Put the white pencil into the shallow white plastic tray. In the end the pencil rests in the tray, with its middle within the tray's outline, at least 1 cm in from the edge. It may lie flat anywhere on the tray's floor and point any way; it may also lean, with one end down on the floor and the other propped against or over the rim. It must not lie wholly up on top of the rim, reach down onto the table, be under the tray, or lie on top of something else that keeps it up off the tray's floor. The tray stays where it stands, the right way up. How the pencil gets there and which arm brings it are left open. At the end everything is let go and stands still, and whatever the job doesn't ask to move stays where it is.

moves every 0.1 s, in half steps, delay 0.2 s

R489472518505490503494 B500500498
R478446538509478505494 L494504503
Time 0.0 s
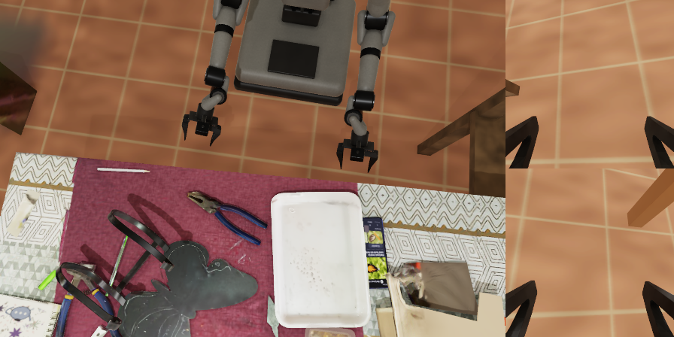C578 R454826346473567431404476515089e483770460 L593824321500565424404522518090e604771439

R462422553512470508490 L494504503
R454420564516468510494 L496502503
R457422568518466509490 L494502501
R456420564518466509494 L494504501
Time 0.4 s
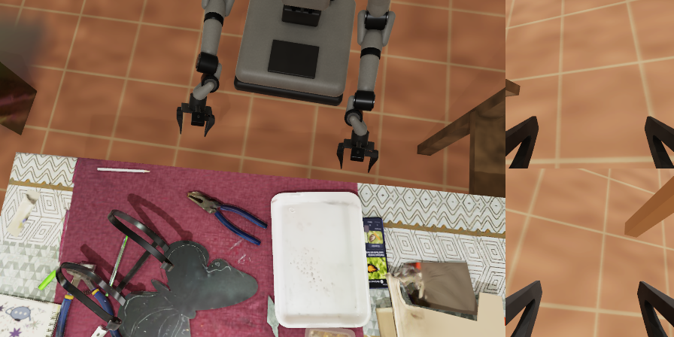C578 R450809352483569430404472496077e472765468 L593824321500565424404522518090e604771439

R457416560516466510490
R459416558516466510494
R459418556518466509490
R460420553520466509494
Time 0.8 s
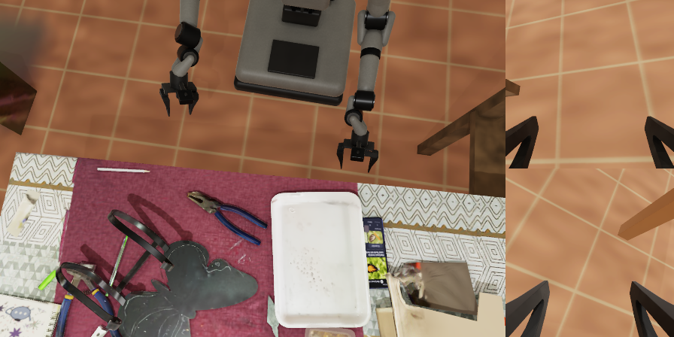C578 R440790364494574433410467472064e456752480 L593824321500565424404522518090e604771439

R462418549518464509490
R463418547517464507494
R463422547519466507490
R457424546519468505494
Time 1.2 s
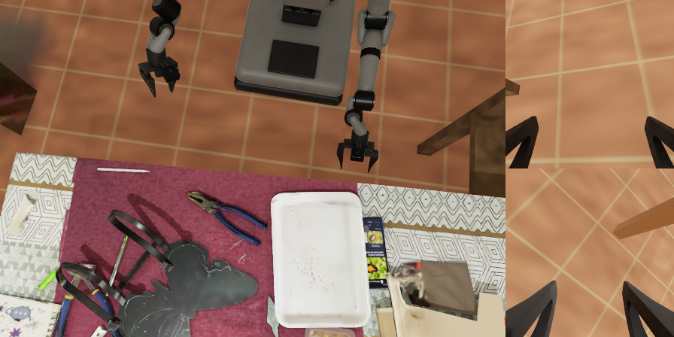C578 R432770372503580440423464448051e448739487 L593824321500565424404522518090e604771439

R456418538517468507490
R453412534515468508494
R454406530515466508490
R452400526513468508494
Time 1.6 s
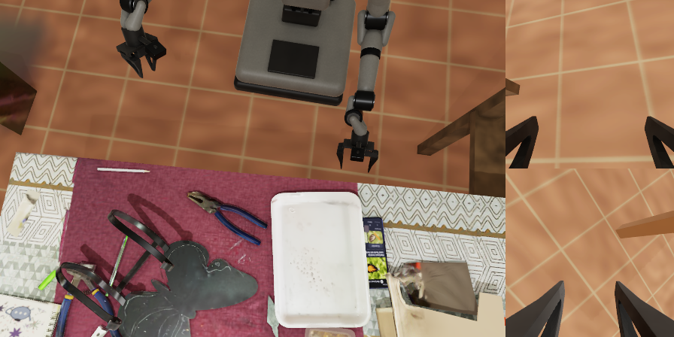C578 R424753381512587452439468427038e445731488 L593824321500565424404522518090e604771439

R455388520512468510490
R460384517512468510494
R464384514513468508500
R466388504508470511500e494372466
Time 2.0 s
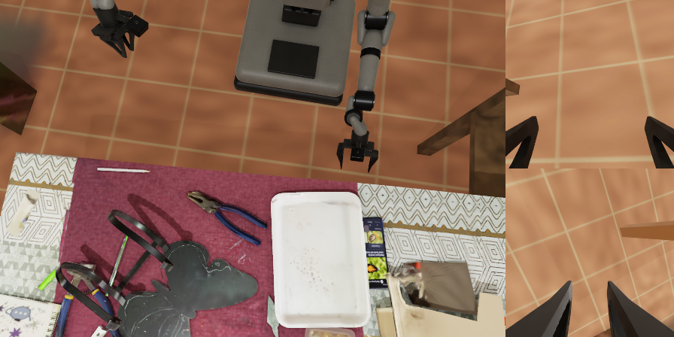C578 R415733386517591463460472413025e442719483 L593824321500565424404522518090e603770439

R480432501507482507500 L502492502
R501482506514492500500 L499482494
R490466504510486500500 L497486492
R491460506509486503500
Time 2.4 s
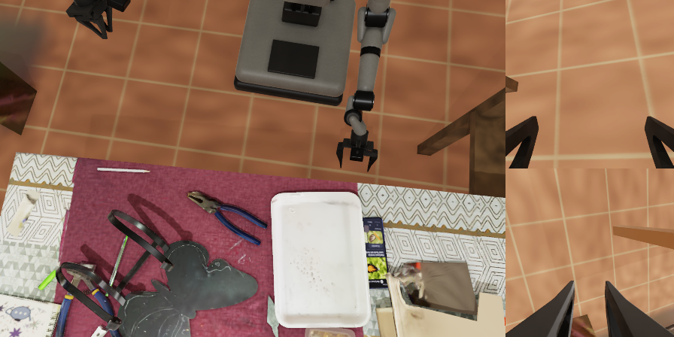C578 R410718386517593468474473407025e441701478 L593824321500565424404522518090e602764438

R495450509506494501500 L499506506
R493424497507484503500 L501506506
R488442504509486503500
R494446511 L494500499
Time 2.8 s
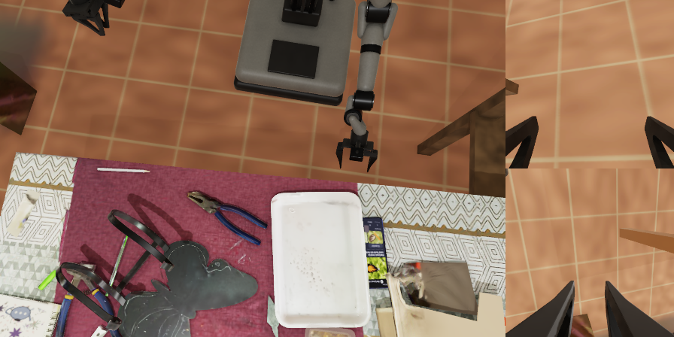C578 R409714387519595474482478404025e441692477 L593824321500566425404522518090e599755434

R500406502503484506500 L494506503
R497452509512486500500 L493506505
R493462509508494501500e500434490 L493512505e477444457
R495444495495500505500 L497518507e477448457
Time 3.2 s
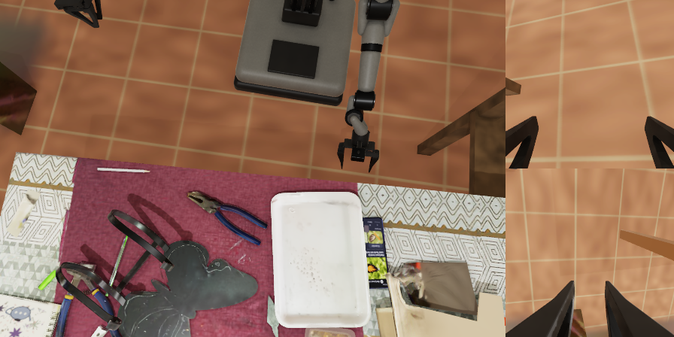C578 R408709388521597485491486401025e440677474 L593822320500565424404521518090e596743429

R498470498 L499508506
R499510506 L495496495
R499514506 L496504501e487486486
L499510506
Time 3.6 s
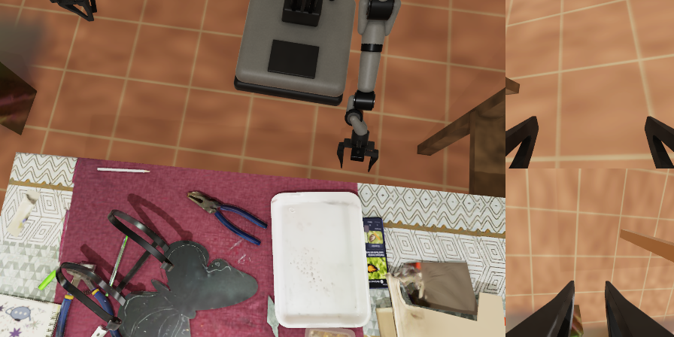C578 R408700387518596480493481402025e441670473 L593823321500566425404521518090e595739426

L501508506e490490491
L501504504e491492493
Le491492493
hold
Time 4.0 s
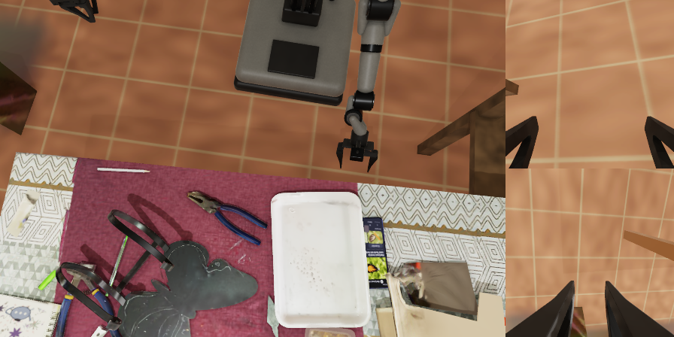C578 R408701387519596481492483402025e440671473 L593824321500566425404521519090e595738425

hold
B505501500
B509502500
B514503500
B518504500
B519505500
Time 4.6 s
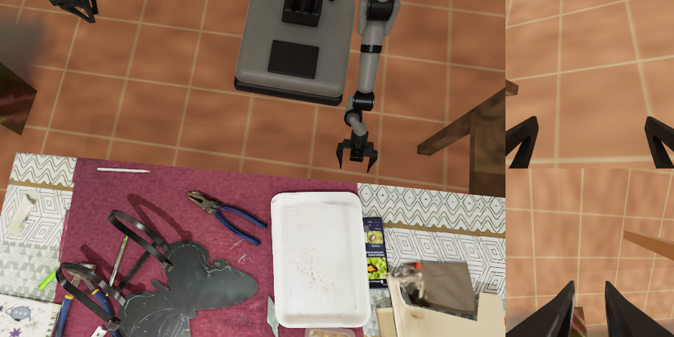C578 R408701387519597482492483402025e440671472 L593824321500566425404521519090e594738424

B519506500
B519506500
B519506500
B519506500
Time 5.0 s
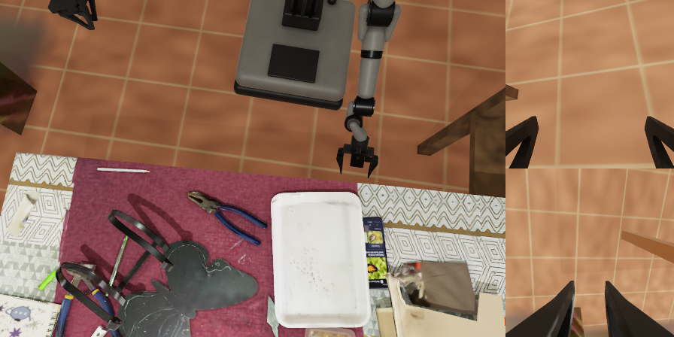C578 R408701381519597482492483402025e441671467 L593824315500566425404521519090e595738419

B519505500
B519505500
B519505500
B519506500
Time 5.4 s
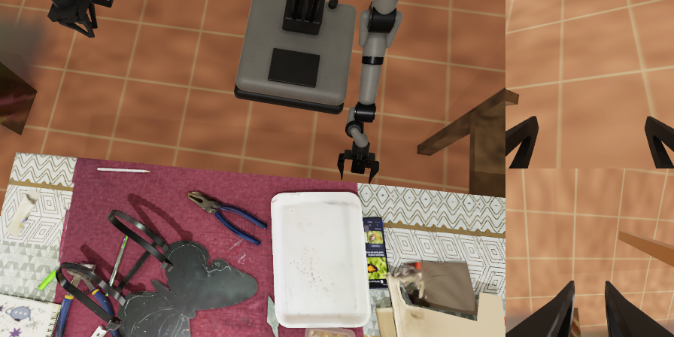C578 R408701377519597482492483402025e441671463 L593824311500566425404521519090e595738414

B519506500
B519506500
B519506500
B519505500
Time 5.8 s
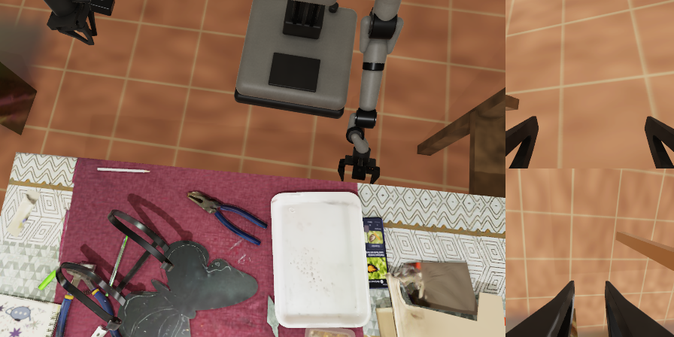C578 R409701372519597482492483402025e441671457 L594824306500566425404521519090e595738409

B519505500
B519505500
B519506500
B519506500
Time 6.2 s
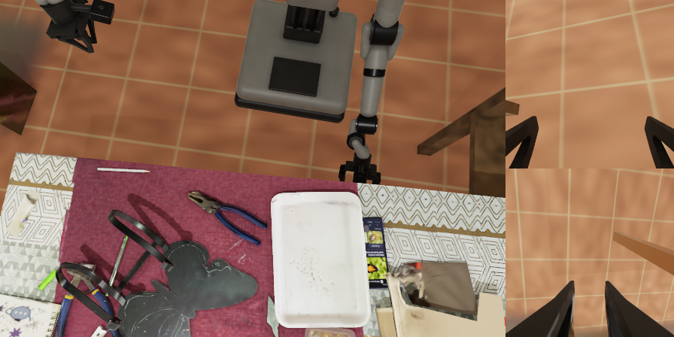C578 R409701366519597482492483402025e442671452 L594824300500566425404521519090e596738403

B519506500
B519506500
B519505500
B519505500
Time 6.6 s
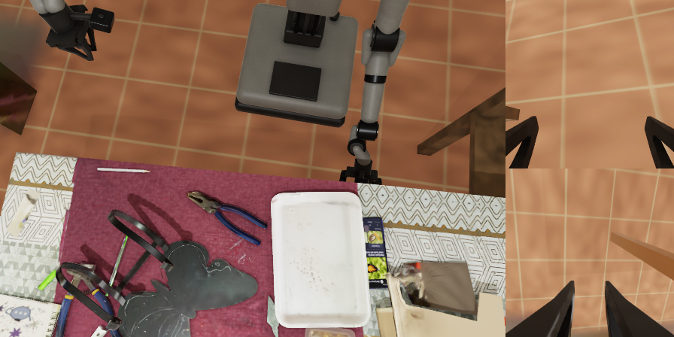C578 R409701362519597482492483402025e442671447 L594824295500566425404521519090e596738399

B519505500
B519506500
B519506500
B519506500
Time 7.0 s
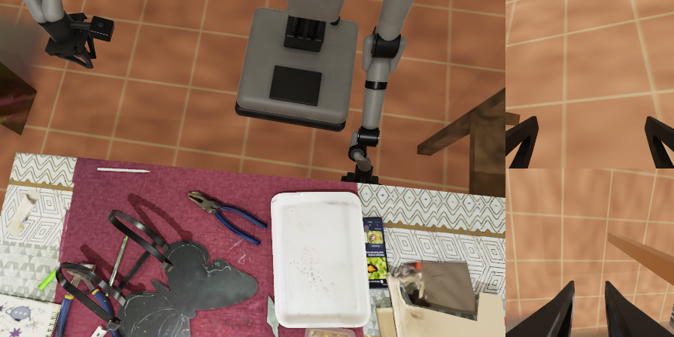C578 R410702356519597482492483402025e442671442 L595824290500566425404521519090e596738394

B519506500
B519505500
B519505500
B519505500
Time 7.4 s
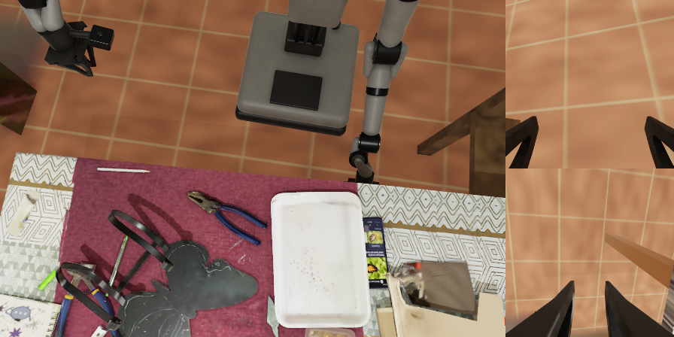C578 R410702351519597482492483402025e443671437 L595824285500566425404521519090e597738388

B519506500
B519506500
B519506500
B520506500
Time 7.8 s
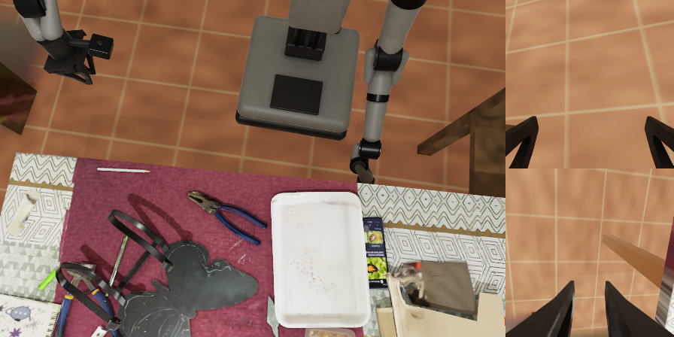C578 R410702346519597482492483402025e443671431 L596824280500566425404521519090e597738383

B520505500
B519505500
B519505500
B519506500
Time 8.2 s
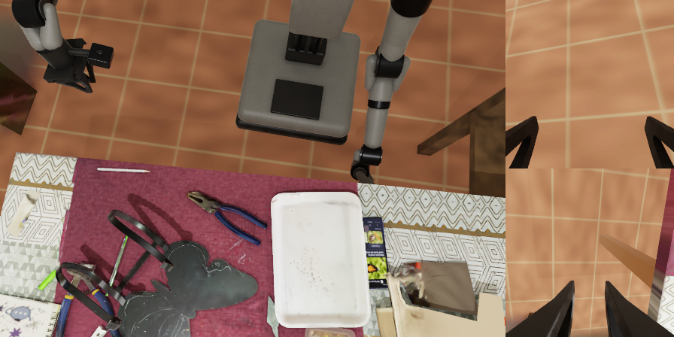C578 R411702340519597482492483402025e444671426 L596824274500566425404521519090e598738378

B519506500
B519506500
B519506500
B519505500
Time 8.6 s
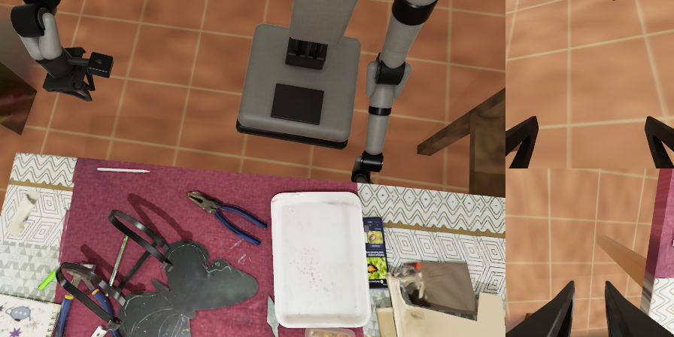C578 R411702335519597482492483402025e444671421 L596824269500566425404521519090e598738373

B519505500
B519505500
B519506500
B519506500
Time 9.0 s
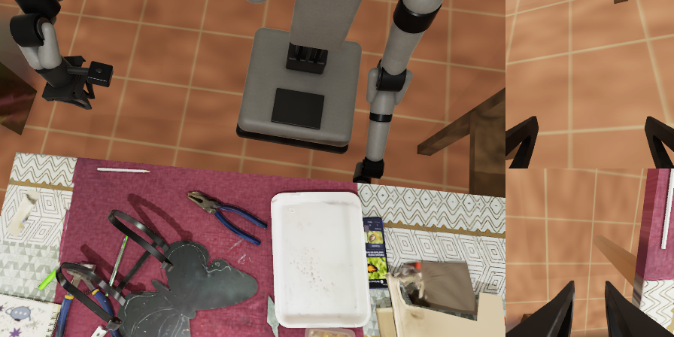C578 R411702330519597482492483402025e444671416 L597824264500566425404521519090e598738368

B519506500
B519506500
B519505500
B519505500
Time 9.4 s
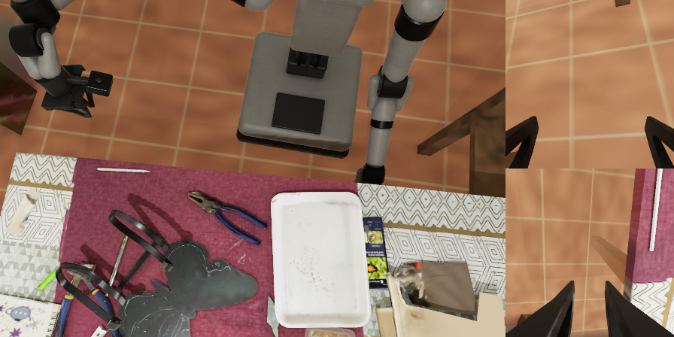C578 R412702325519597482492483402025e445671411 L597824259500566425404521519090e599738363

B519505500
B519506500
B519506500
B519506500
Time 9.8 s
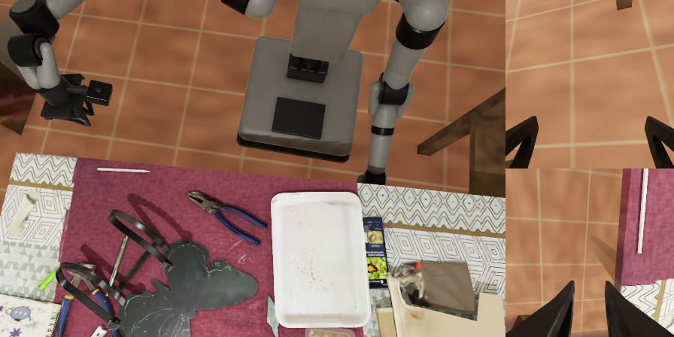C578 R412702320519597482492483402025e445671406 L597824254500566425404521519090e599738358

B519506500
B519505500
B520505500
B520505500
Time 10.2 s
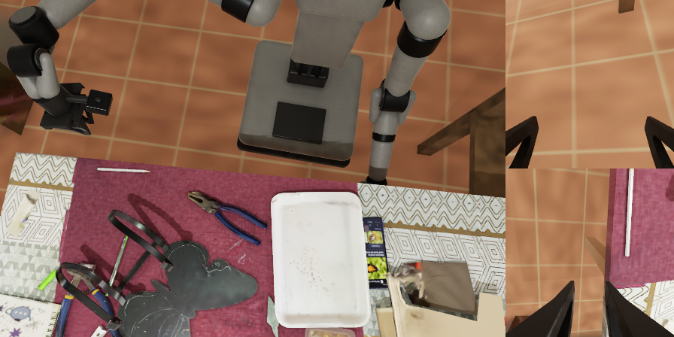C578 R412702316519597482492483402025e445671402 L598824250500566425404521519090e599738353

B520506500
B519506500
B519506500
B519506500
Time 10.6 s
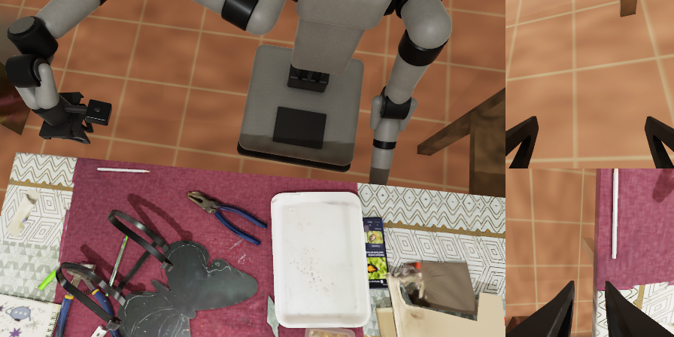C578 R413702310519597482492483402025e446671396 L598824244500566425404521519090e600738348

B519505500
B519505500
B519505500
B519506500
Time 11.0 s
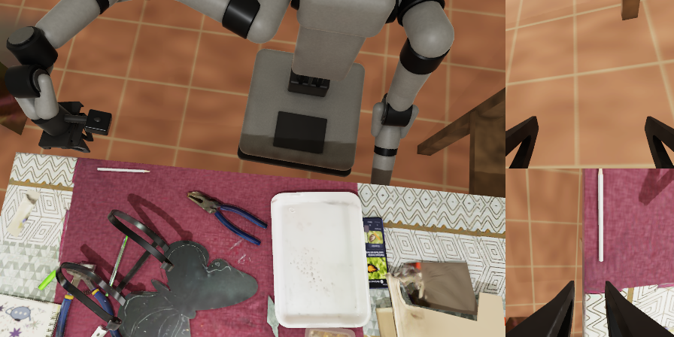C578 R413702306519597482492483402025e446671391 L598824239500566425404521519090e600738343

B519506500
B519506500
B519506500
B519505500
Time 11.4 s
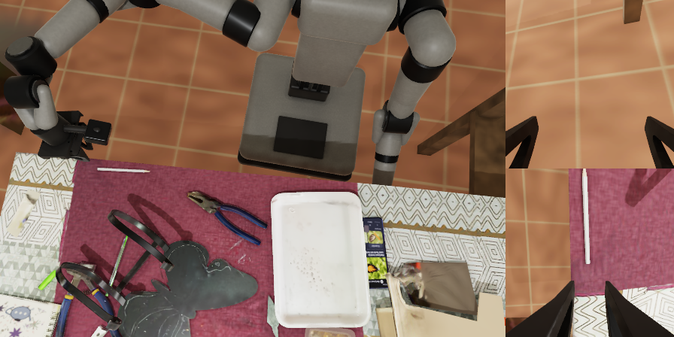C578 R414702300519597482492483402025e446671386 L599824234500566425404521519090e600738337

B519505500
B519505500
B519506500
B519506500
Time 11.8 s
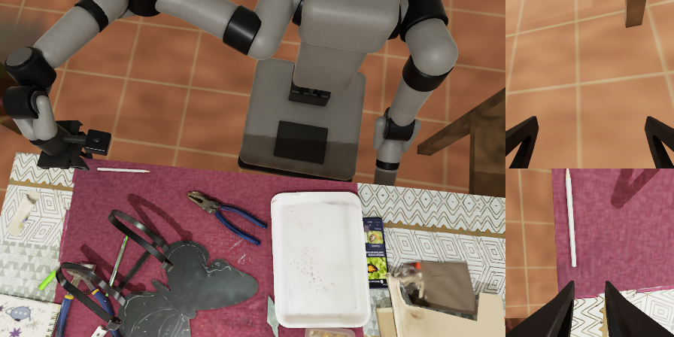C578 R414702295519597482492483402025e447671381 L599824229500566425404521519090e601738333

B514505500
B510503500
B505502500
hold
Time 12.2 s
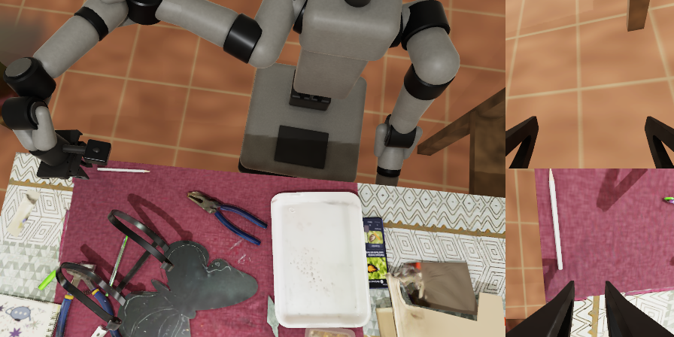C578 R414702290519597482492483402025e447671377 L599824224500566425404521519090e601738328

hold
hold
R512512508507496493500
R512512508507496493500
R505500505 Le491482485
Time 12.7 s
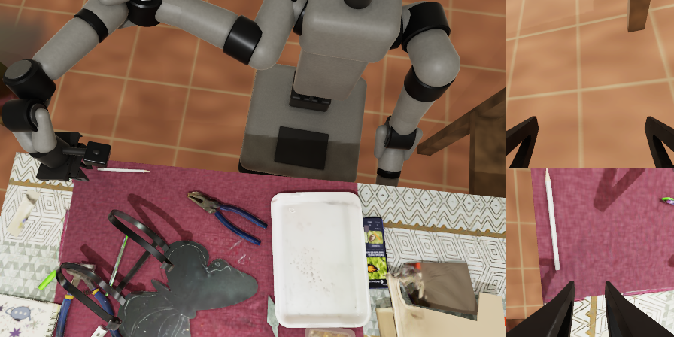C578 R415703291521596483492485401025e447670376 L599824224500566425404521519090e601738327

R500484498 Le491482485
R502486498 L496496499
R502494498 L493496497
hold
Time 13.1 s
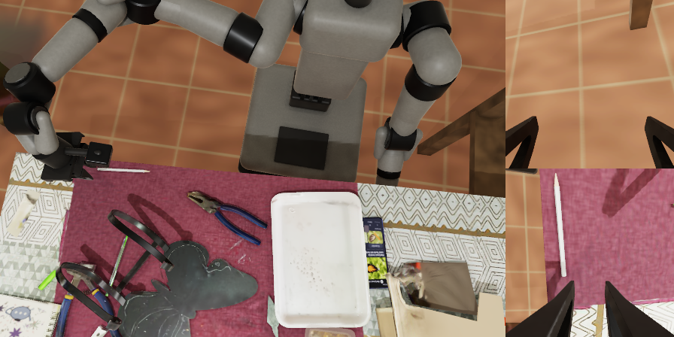C578 R416703291522596485493487401025e447668376 L600824224501566425404522518090e600736326

hold
L500502502
L500500500
hold
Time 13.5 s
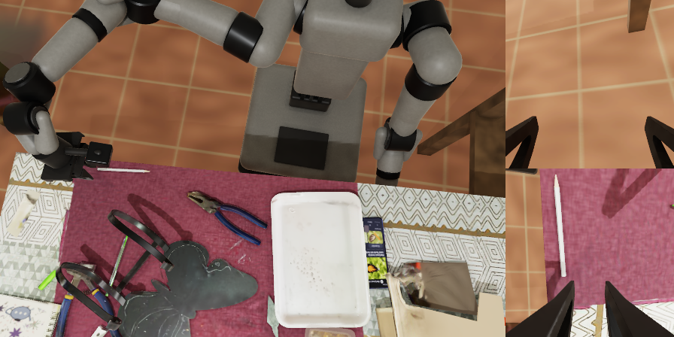C578 R416704291522596486493487401025e447668376 L599824224500566424404521518090e600736326

hold
hold
hold
hold
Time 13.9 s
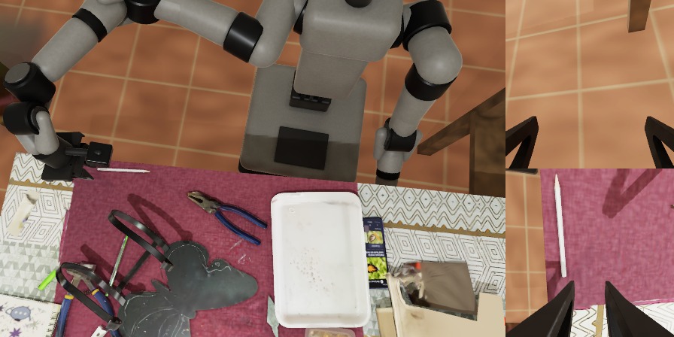C578 R416704291522596486493487401025e447666376 L599824224500566424404521518090e600736325

hold
R514510510505498495500
R528522520511496490500
R541528526514496487500e517424503
R538508520511496490500
R523488502503496495500
R515516508504498497500
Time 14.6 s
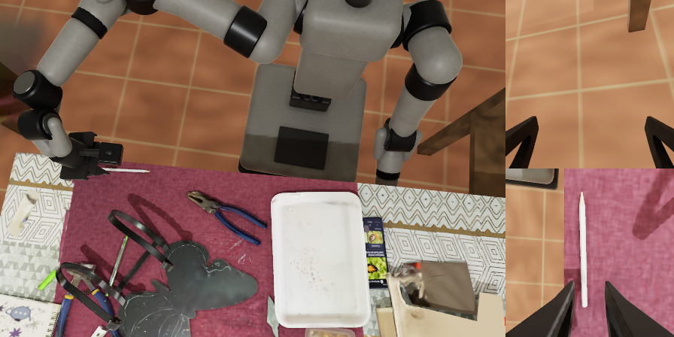C578 R422710296531595495495497400025e449660376 L599824224500565424404521518090e600735325

R516532510506498497500e505484495
R517532507505498495500
R508514501
R504512499
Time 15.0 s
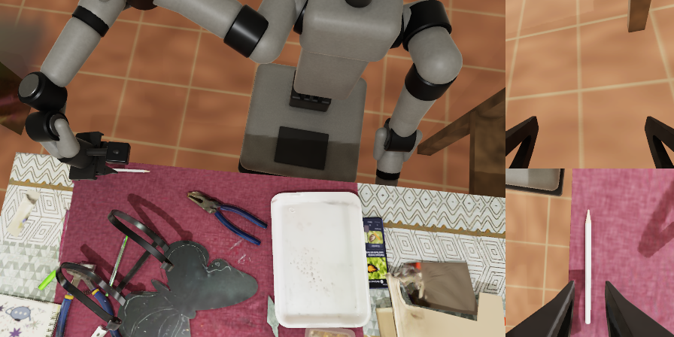C578 R426715298534594499497500400025e450657376 L599824224500565424404521518090e600735325

R504512497e505484491
R504516499e507482491
R502518502
R504514499
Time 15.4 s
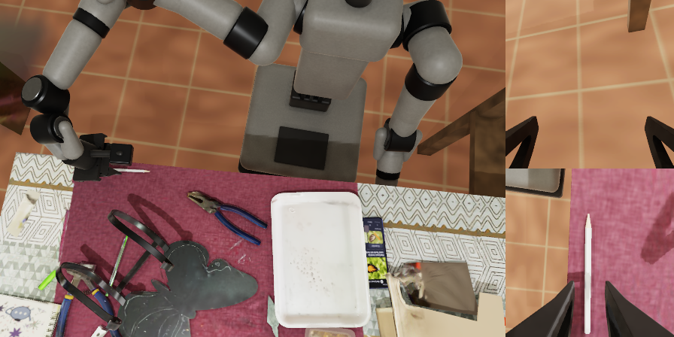C578 R426716297534594499496500400025e450656375 L599824224500565424404521518090e600735325

R504514499
R502510500
R500506502e503492493
Re503490495
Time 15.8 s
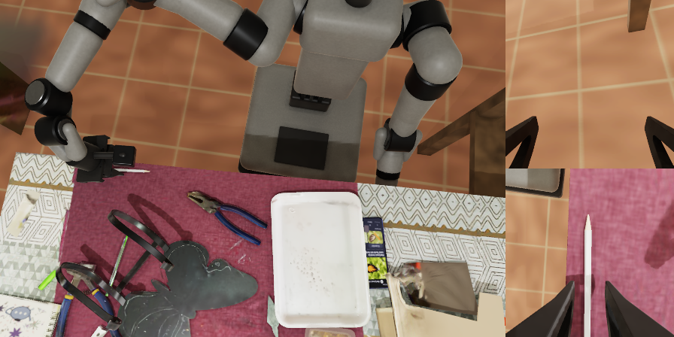C578 R427719297534594499496500400025e450655374 L599824224500565424404521518090e600735325

hold
hold
hold
R500510498
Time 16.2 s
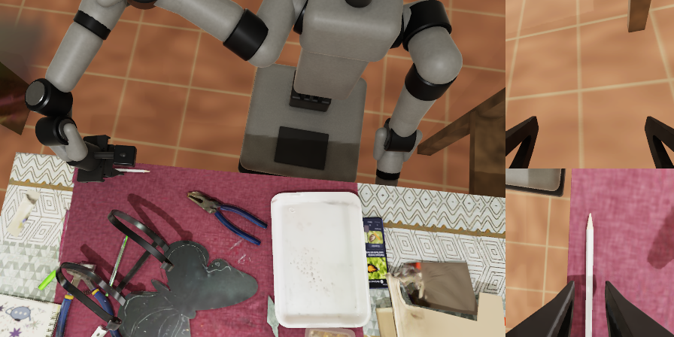C578 R427719298534594499497500400025e451655374 L599824224500565424404521518090e600735325

R500516500
R500518500500502500500
R498514500
R500514502e505490491
R500512502e505490491
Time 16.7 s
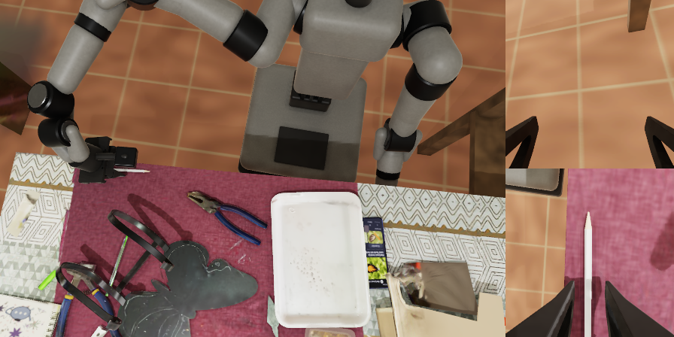C578 R427722297534594498496500400025e451655373 L599824224500565424404521518090e600735325

R498506502
R498504500
R500504500500500500474
R500504500500502500474
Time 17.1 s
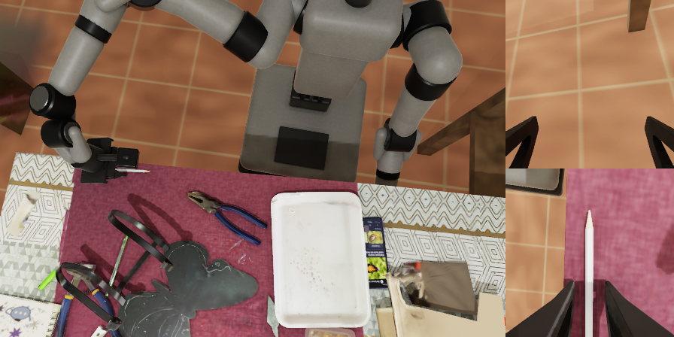C578 R427723297534594499496500400026e451654372 L599824224500565424404521518090e599735325

R500504500500502500487
R500504502
R501504504
R501502504
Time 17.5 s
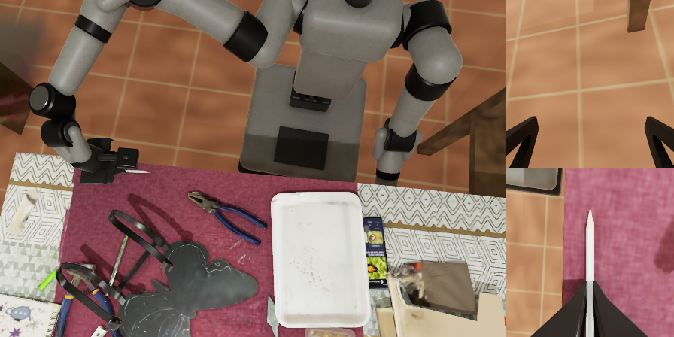C578 R426723297533594498496499400005e451654372 L599824224500565424404521519090e599735325

R500490502
R500478502
R508460497
R517450495
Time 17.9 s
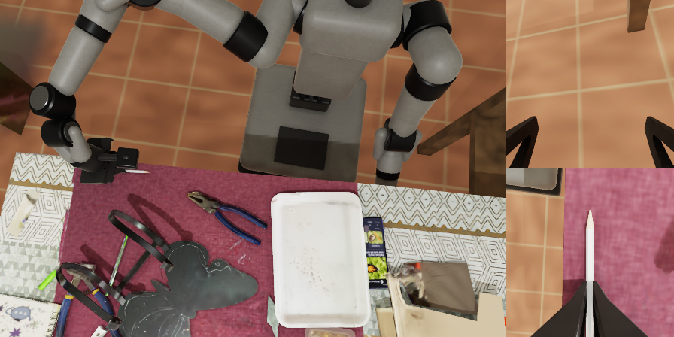C578 R427723297534594498495499400005e451654372 L599824224500565424404521519090e599735325

R534438484e524442498
R547438480e530436499
R530460485
R507476491
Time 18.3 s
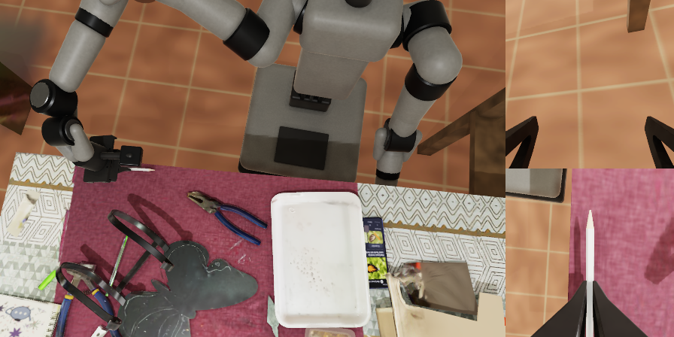C578 R434716297535594500496501400005e454648372 L599824224500565424404521519090e599735325

R495486495
R495490497
R495490497
R497492496
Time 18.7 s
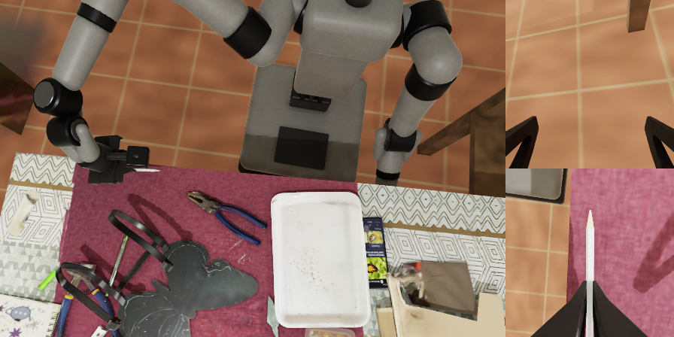C578 R435713296534594500496501400005e456644372 L599824224500565424404521519090e599735325

R497494496
R500496498
R500496498
R500496498
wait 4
R525484494500502500496
R549470488500506500496
R568466480498508500496
R567470478498510502496
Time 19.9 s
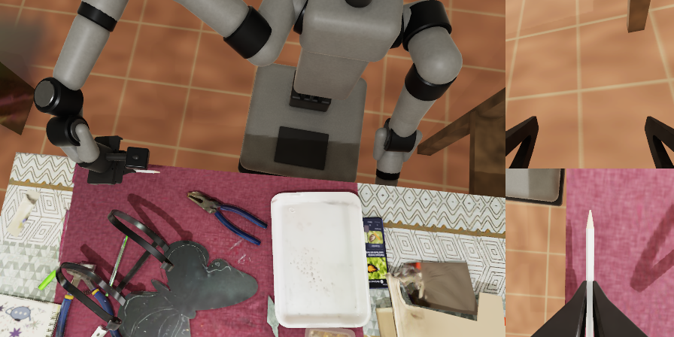C578 R437712295535594498493501400005e457642373 L599824224500565424404521519090e599735325

R562480485500508502496
R564486485500508500496
R568486482500508500496
R574486479500508500496
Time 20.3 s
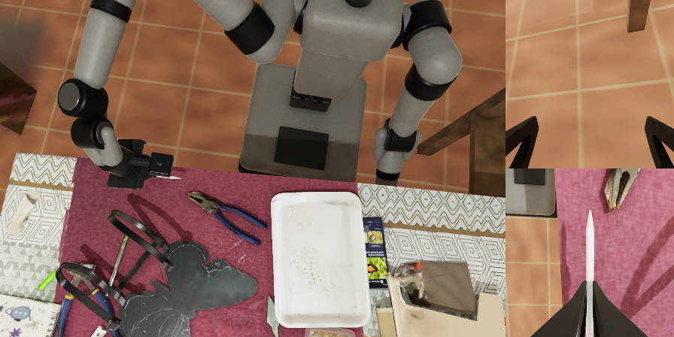C578 R450707291534594496487500401005e462634374 L599824224500565424404521519090e599735325

R549490488
R549494490500504502496e503494506
R558496486500508502496e503494504
R580492478498506500496
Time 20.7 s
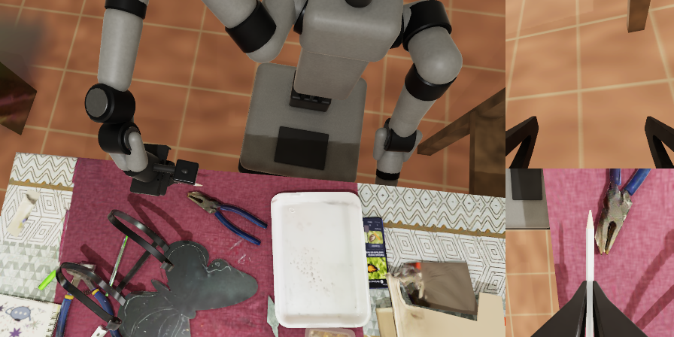C578 R462705288533594494480501402005e465630374 L599824224500565424404521519090e599735325

R549494488
R545500490502506500496
R557502486502510500496
R576500483500508500496
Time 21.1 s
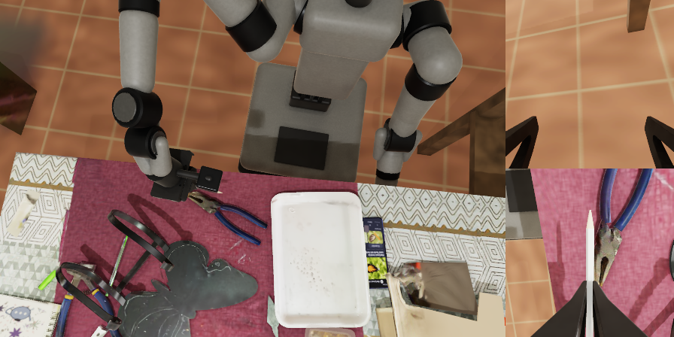C578 R474703284533594491475499403005e467628374 L599824224500565424404521519090e599735325

R547504492
R545506492502506500496
R557508488502508500496
R575506485502506502496e510498474
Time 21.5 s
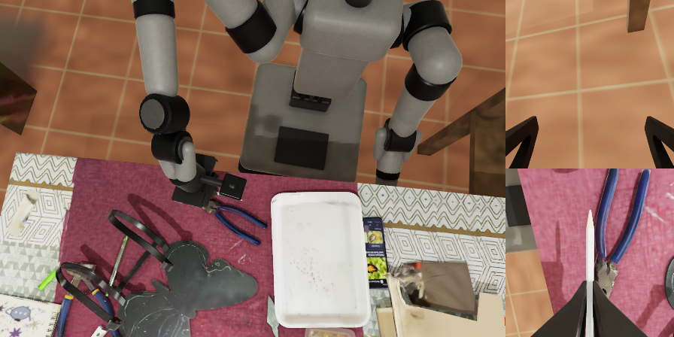C578 R485702280533594488469499405005e469627371 L599824224500565424404521519090e599735325

R543508493502506502496e505500481
R543510493504506499496
R555510489504510499496
R572506482500508502496
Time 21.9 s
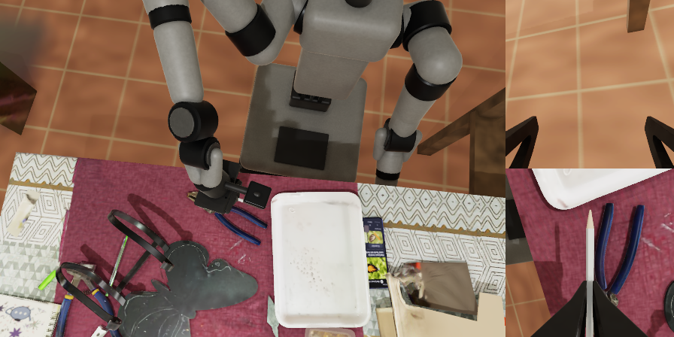C578 R496702278532594487466499406005e471626368 L599824224500565424404521519090e599735325

R540508487500508502496
R538510487502508502496
R550510483502510502496e514504465
R570506480500508502496e520506460
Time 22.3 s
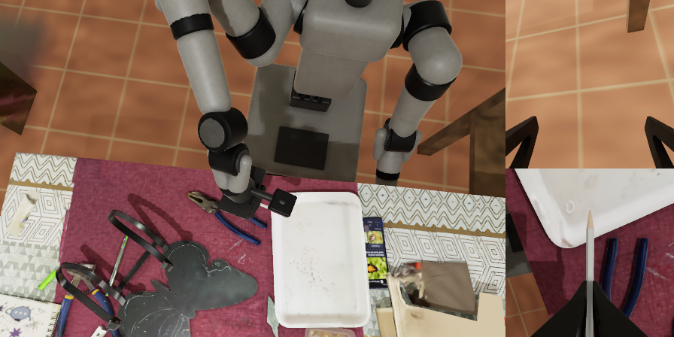C578 R508703275532594486460500408005e476624361 L599824224500565424404521519090e599735325

R540508487500506500496
R536516488502508502496
R552514483500510500496
R562510483500508502496e515516459
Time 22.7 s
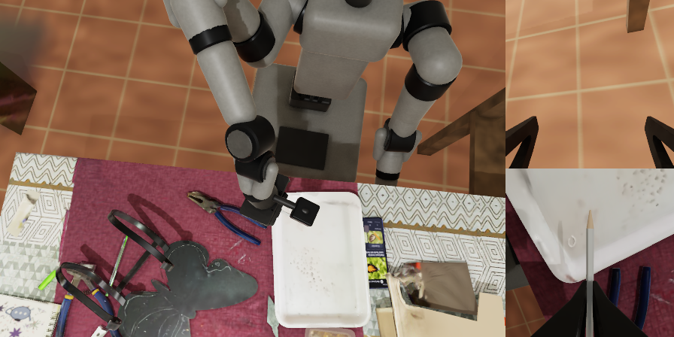C578 R519704271531594484455500411005e480625355 L599824223500565424404521519090e599735325

R556516482502508502496e506528454
R560524482502510500496
R540524487502508502496
R541526491502504502496e507528460
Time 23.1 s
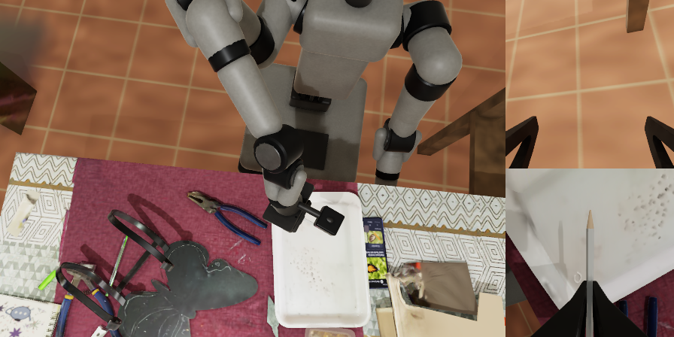C578 R531705268530594482451499413005e482627349 L598824223500565424404521519090e599735325

R540528485500506500496e498540456
R533526490
R514534498
R513530494e489538473
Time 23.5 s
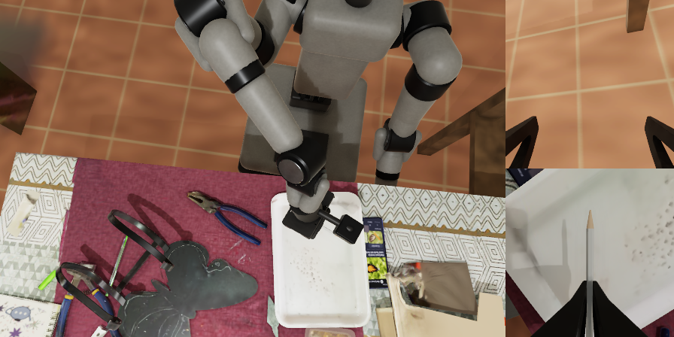C578 R540709265530594481448499415005e485632341 L599824223500565424404521519090e599735325

R513528494e483546472
R506530497
R495528497
R497518496e482538487
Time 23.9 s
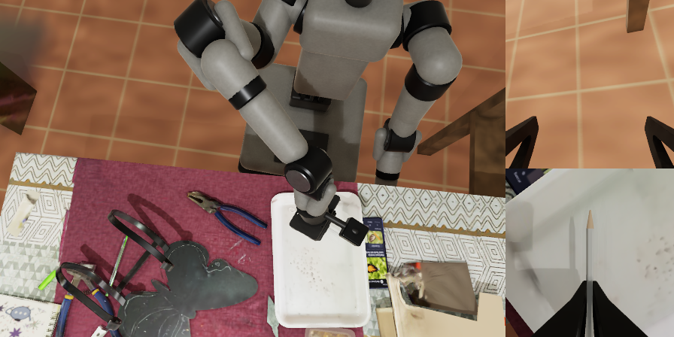C578 R543715265530594482448500415005e484638337 L599824223500565424404521519090e599735325

R498516498e477544486
R498520500
R491520495
R497510496e486534492
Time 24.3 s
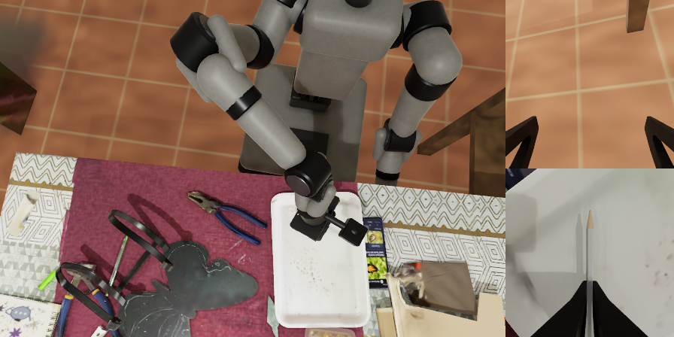C578 R544719265529594483448501415005e481645334 L599824223500565424404521519090e599735325

R497506496e484536491
R498508498
R491508497
R495502497
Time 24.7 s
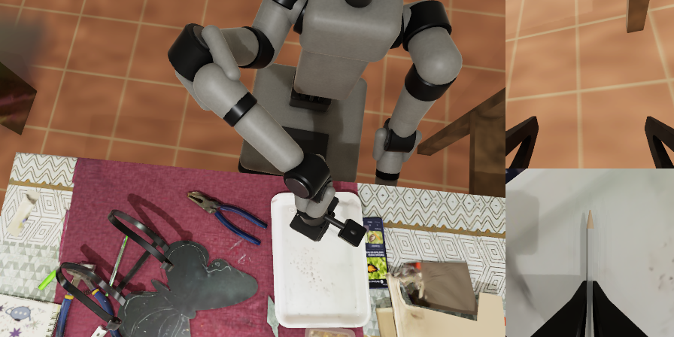C578 R544721265529594482448500415005e480649333 L599824223500565424404521519090e599735325

R495500497
R495500497
R495500497
R495500497
R495498497
R498498498
hold
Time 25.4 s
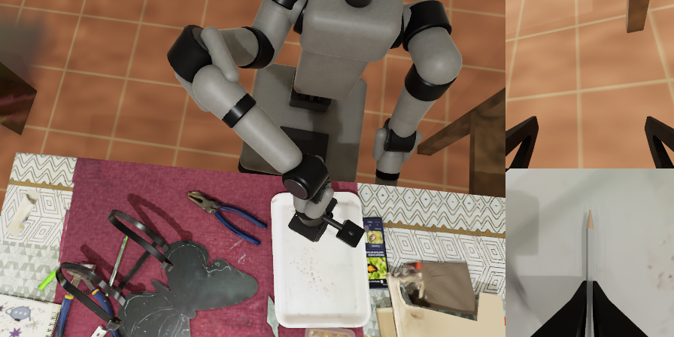C578 R543721264529594482447500415005e479650333 L599824223500565424404521519090e599735325

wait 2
R500500500500502500518
R500500500500500500518
R500500500500500500515
hold
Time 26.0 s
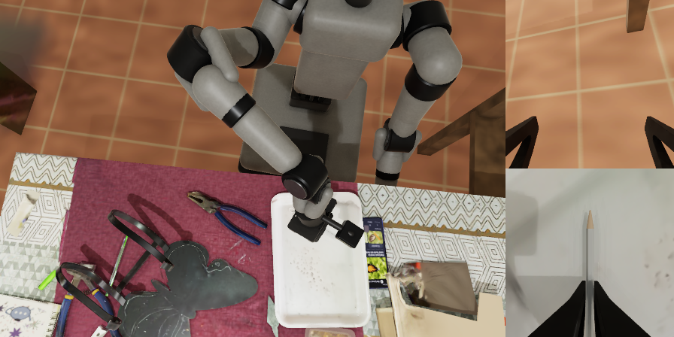C578 R543721264529594481447499415020e479650333 L599824223500565424404521519090e599735325

hold
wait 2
R500480502
R499462504
R496438513
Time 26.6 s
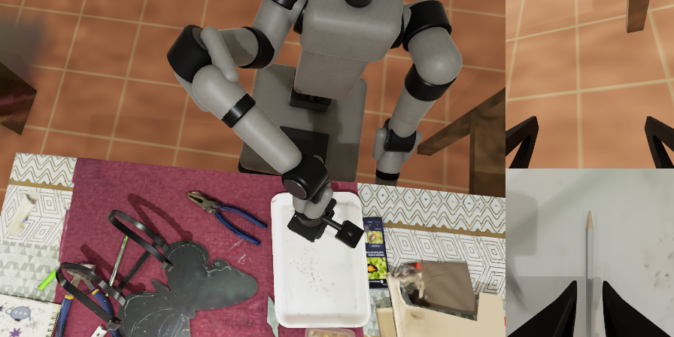C578 R543721264528594481447499415021e479650333 L599824223500565424404521519090e599735325

R495418517e486484523
R486410539e474488535
R479412552
R480448538
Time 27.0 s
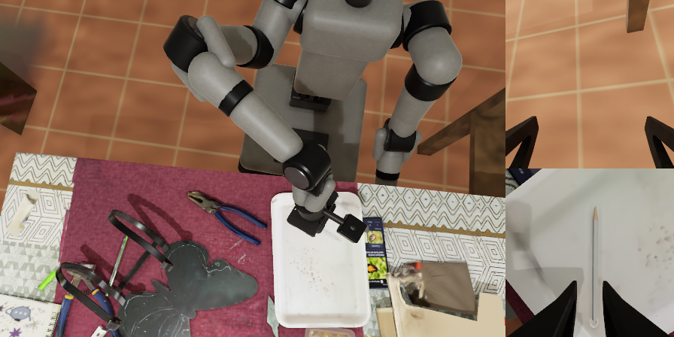C578 R542710268528594482447499415021e477647336 L599824223500565424404521519090e599735325

R499476516
R503498506
R503502506
R503502506
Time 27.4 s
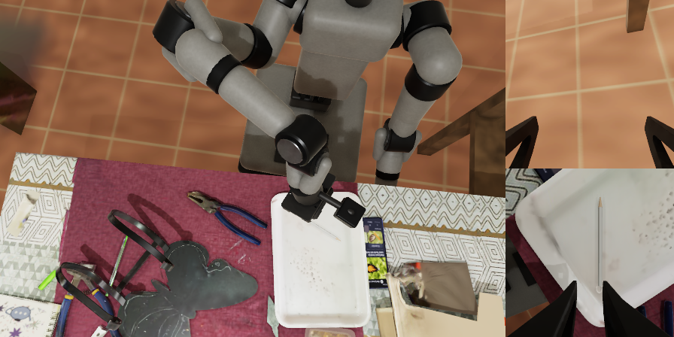C578 R538700272529594480446498416021e473645342 L599824223500565424404521519090e599735325

R503500506
R503500504
hold
hold
hold
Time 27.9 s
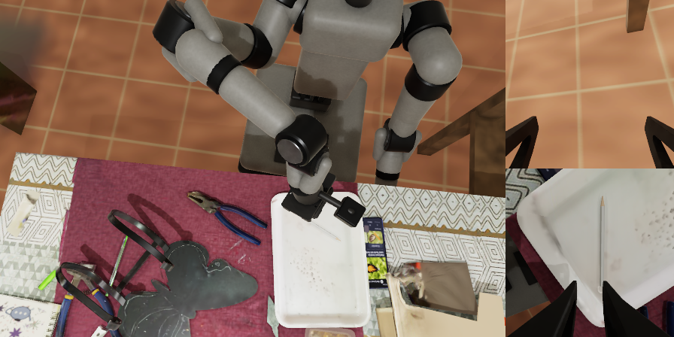C578 R539701273529594480446499416021e473645342 L599824223500565424404521519090e599735325

hold
hold
hold
hold
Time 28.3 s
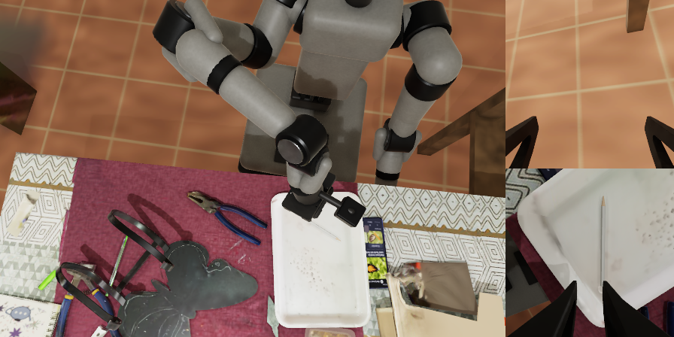C578 R539701273529594480446499416021e473645342 L599824223500565424404521519090e599735325

hold
hold
hold
hold
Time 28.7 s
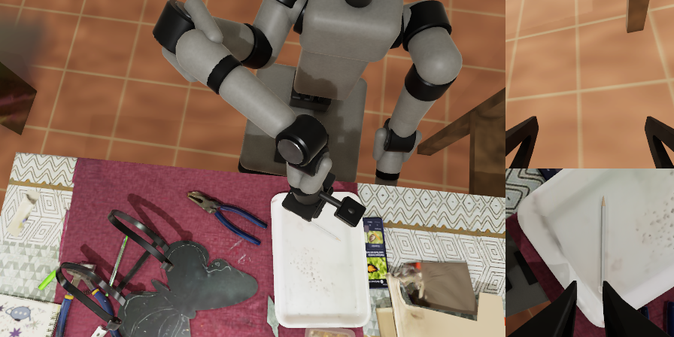C578 R539701273529594481446499416021e473645342 L599824223500565424404521519090e599735325

hold
hold
hold
hold
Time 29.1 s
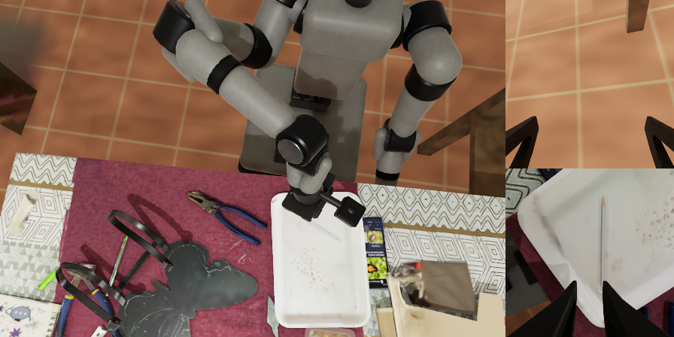C578 R539701273529594481446499416021e473645342 L599824223500565424404521519090e599735325

done
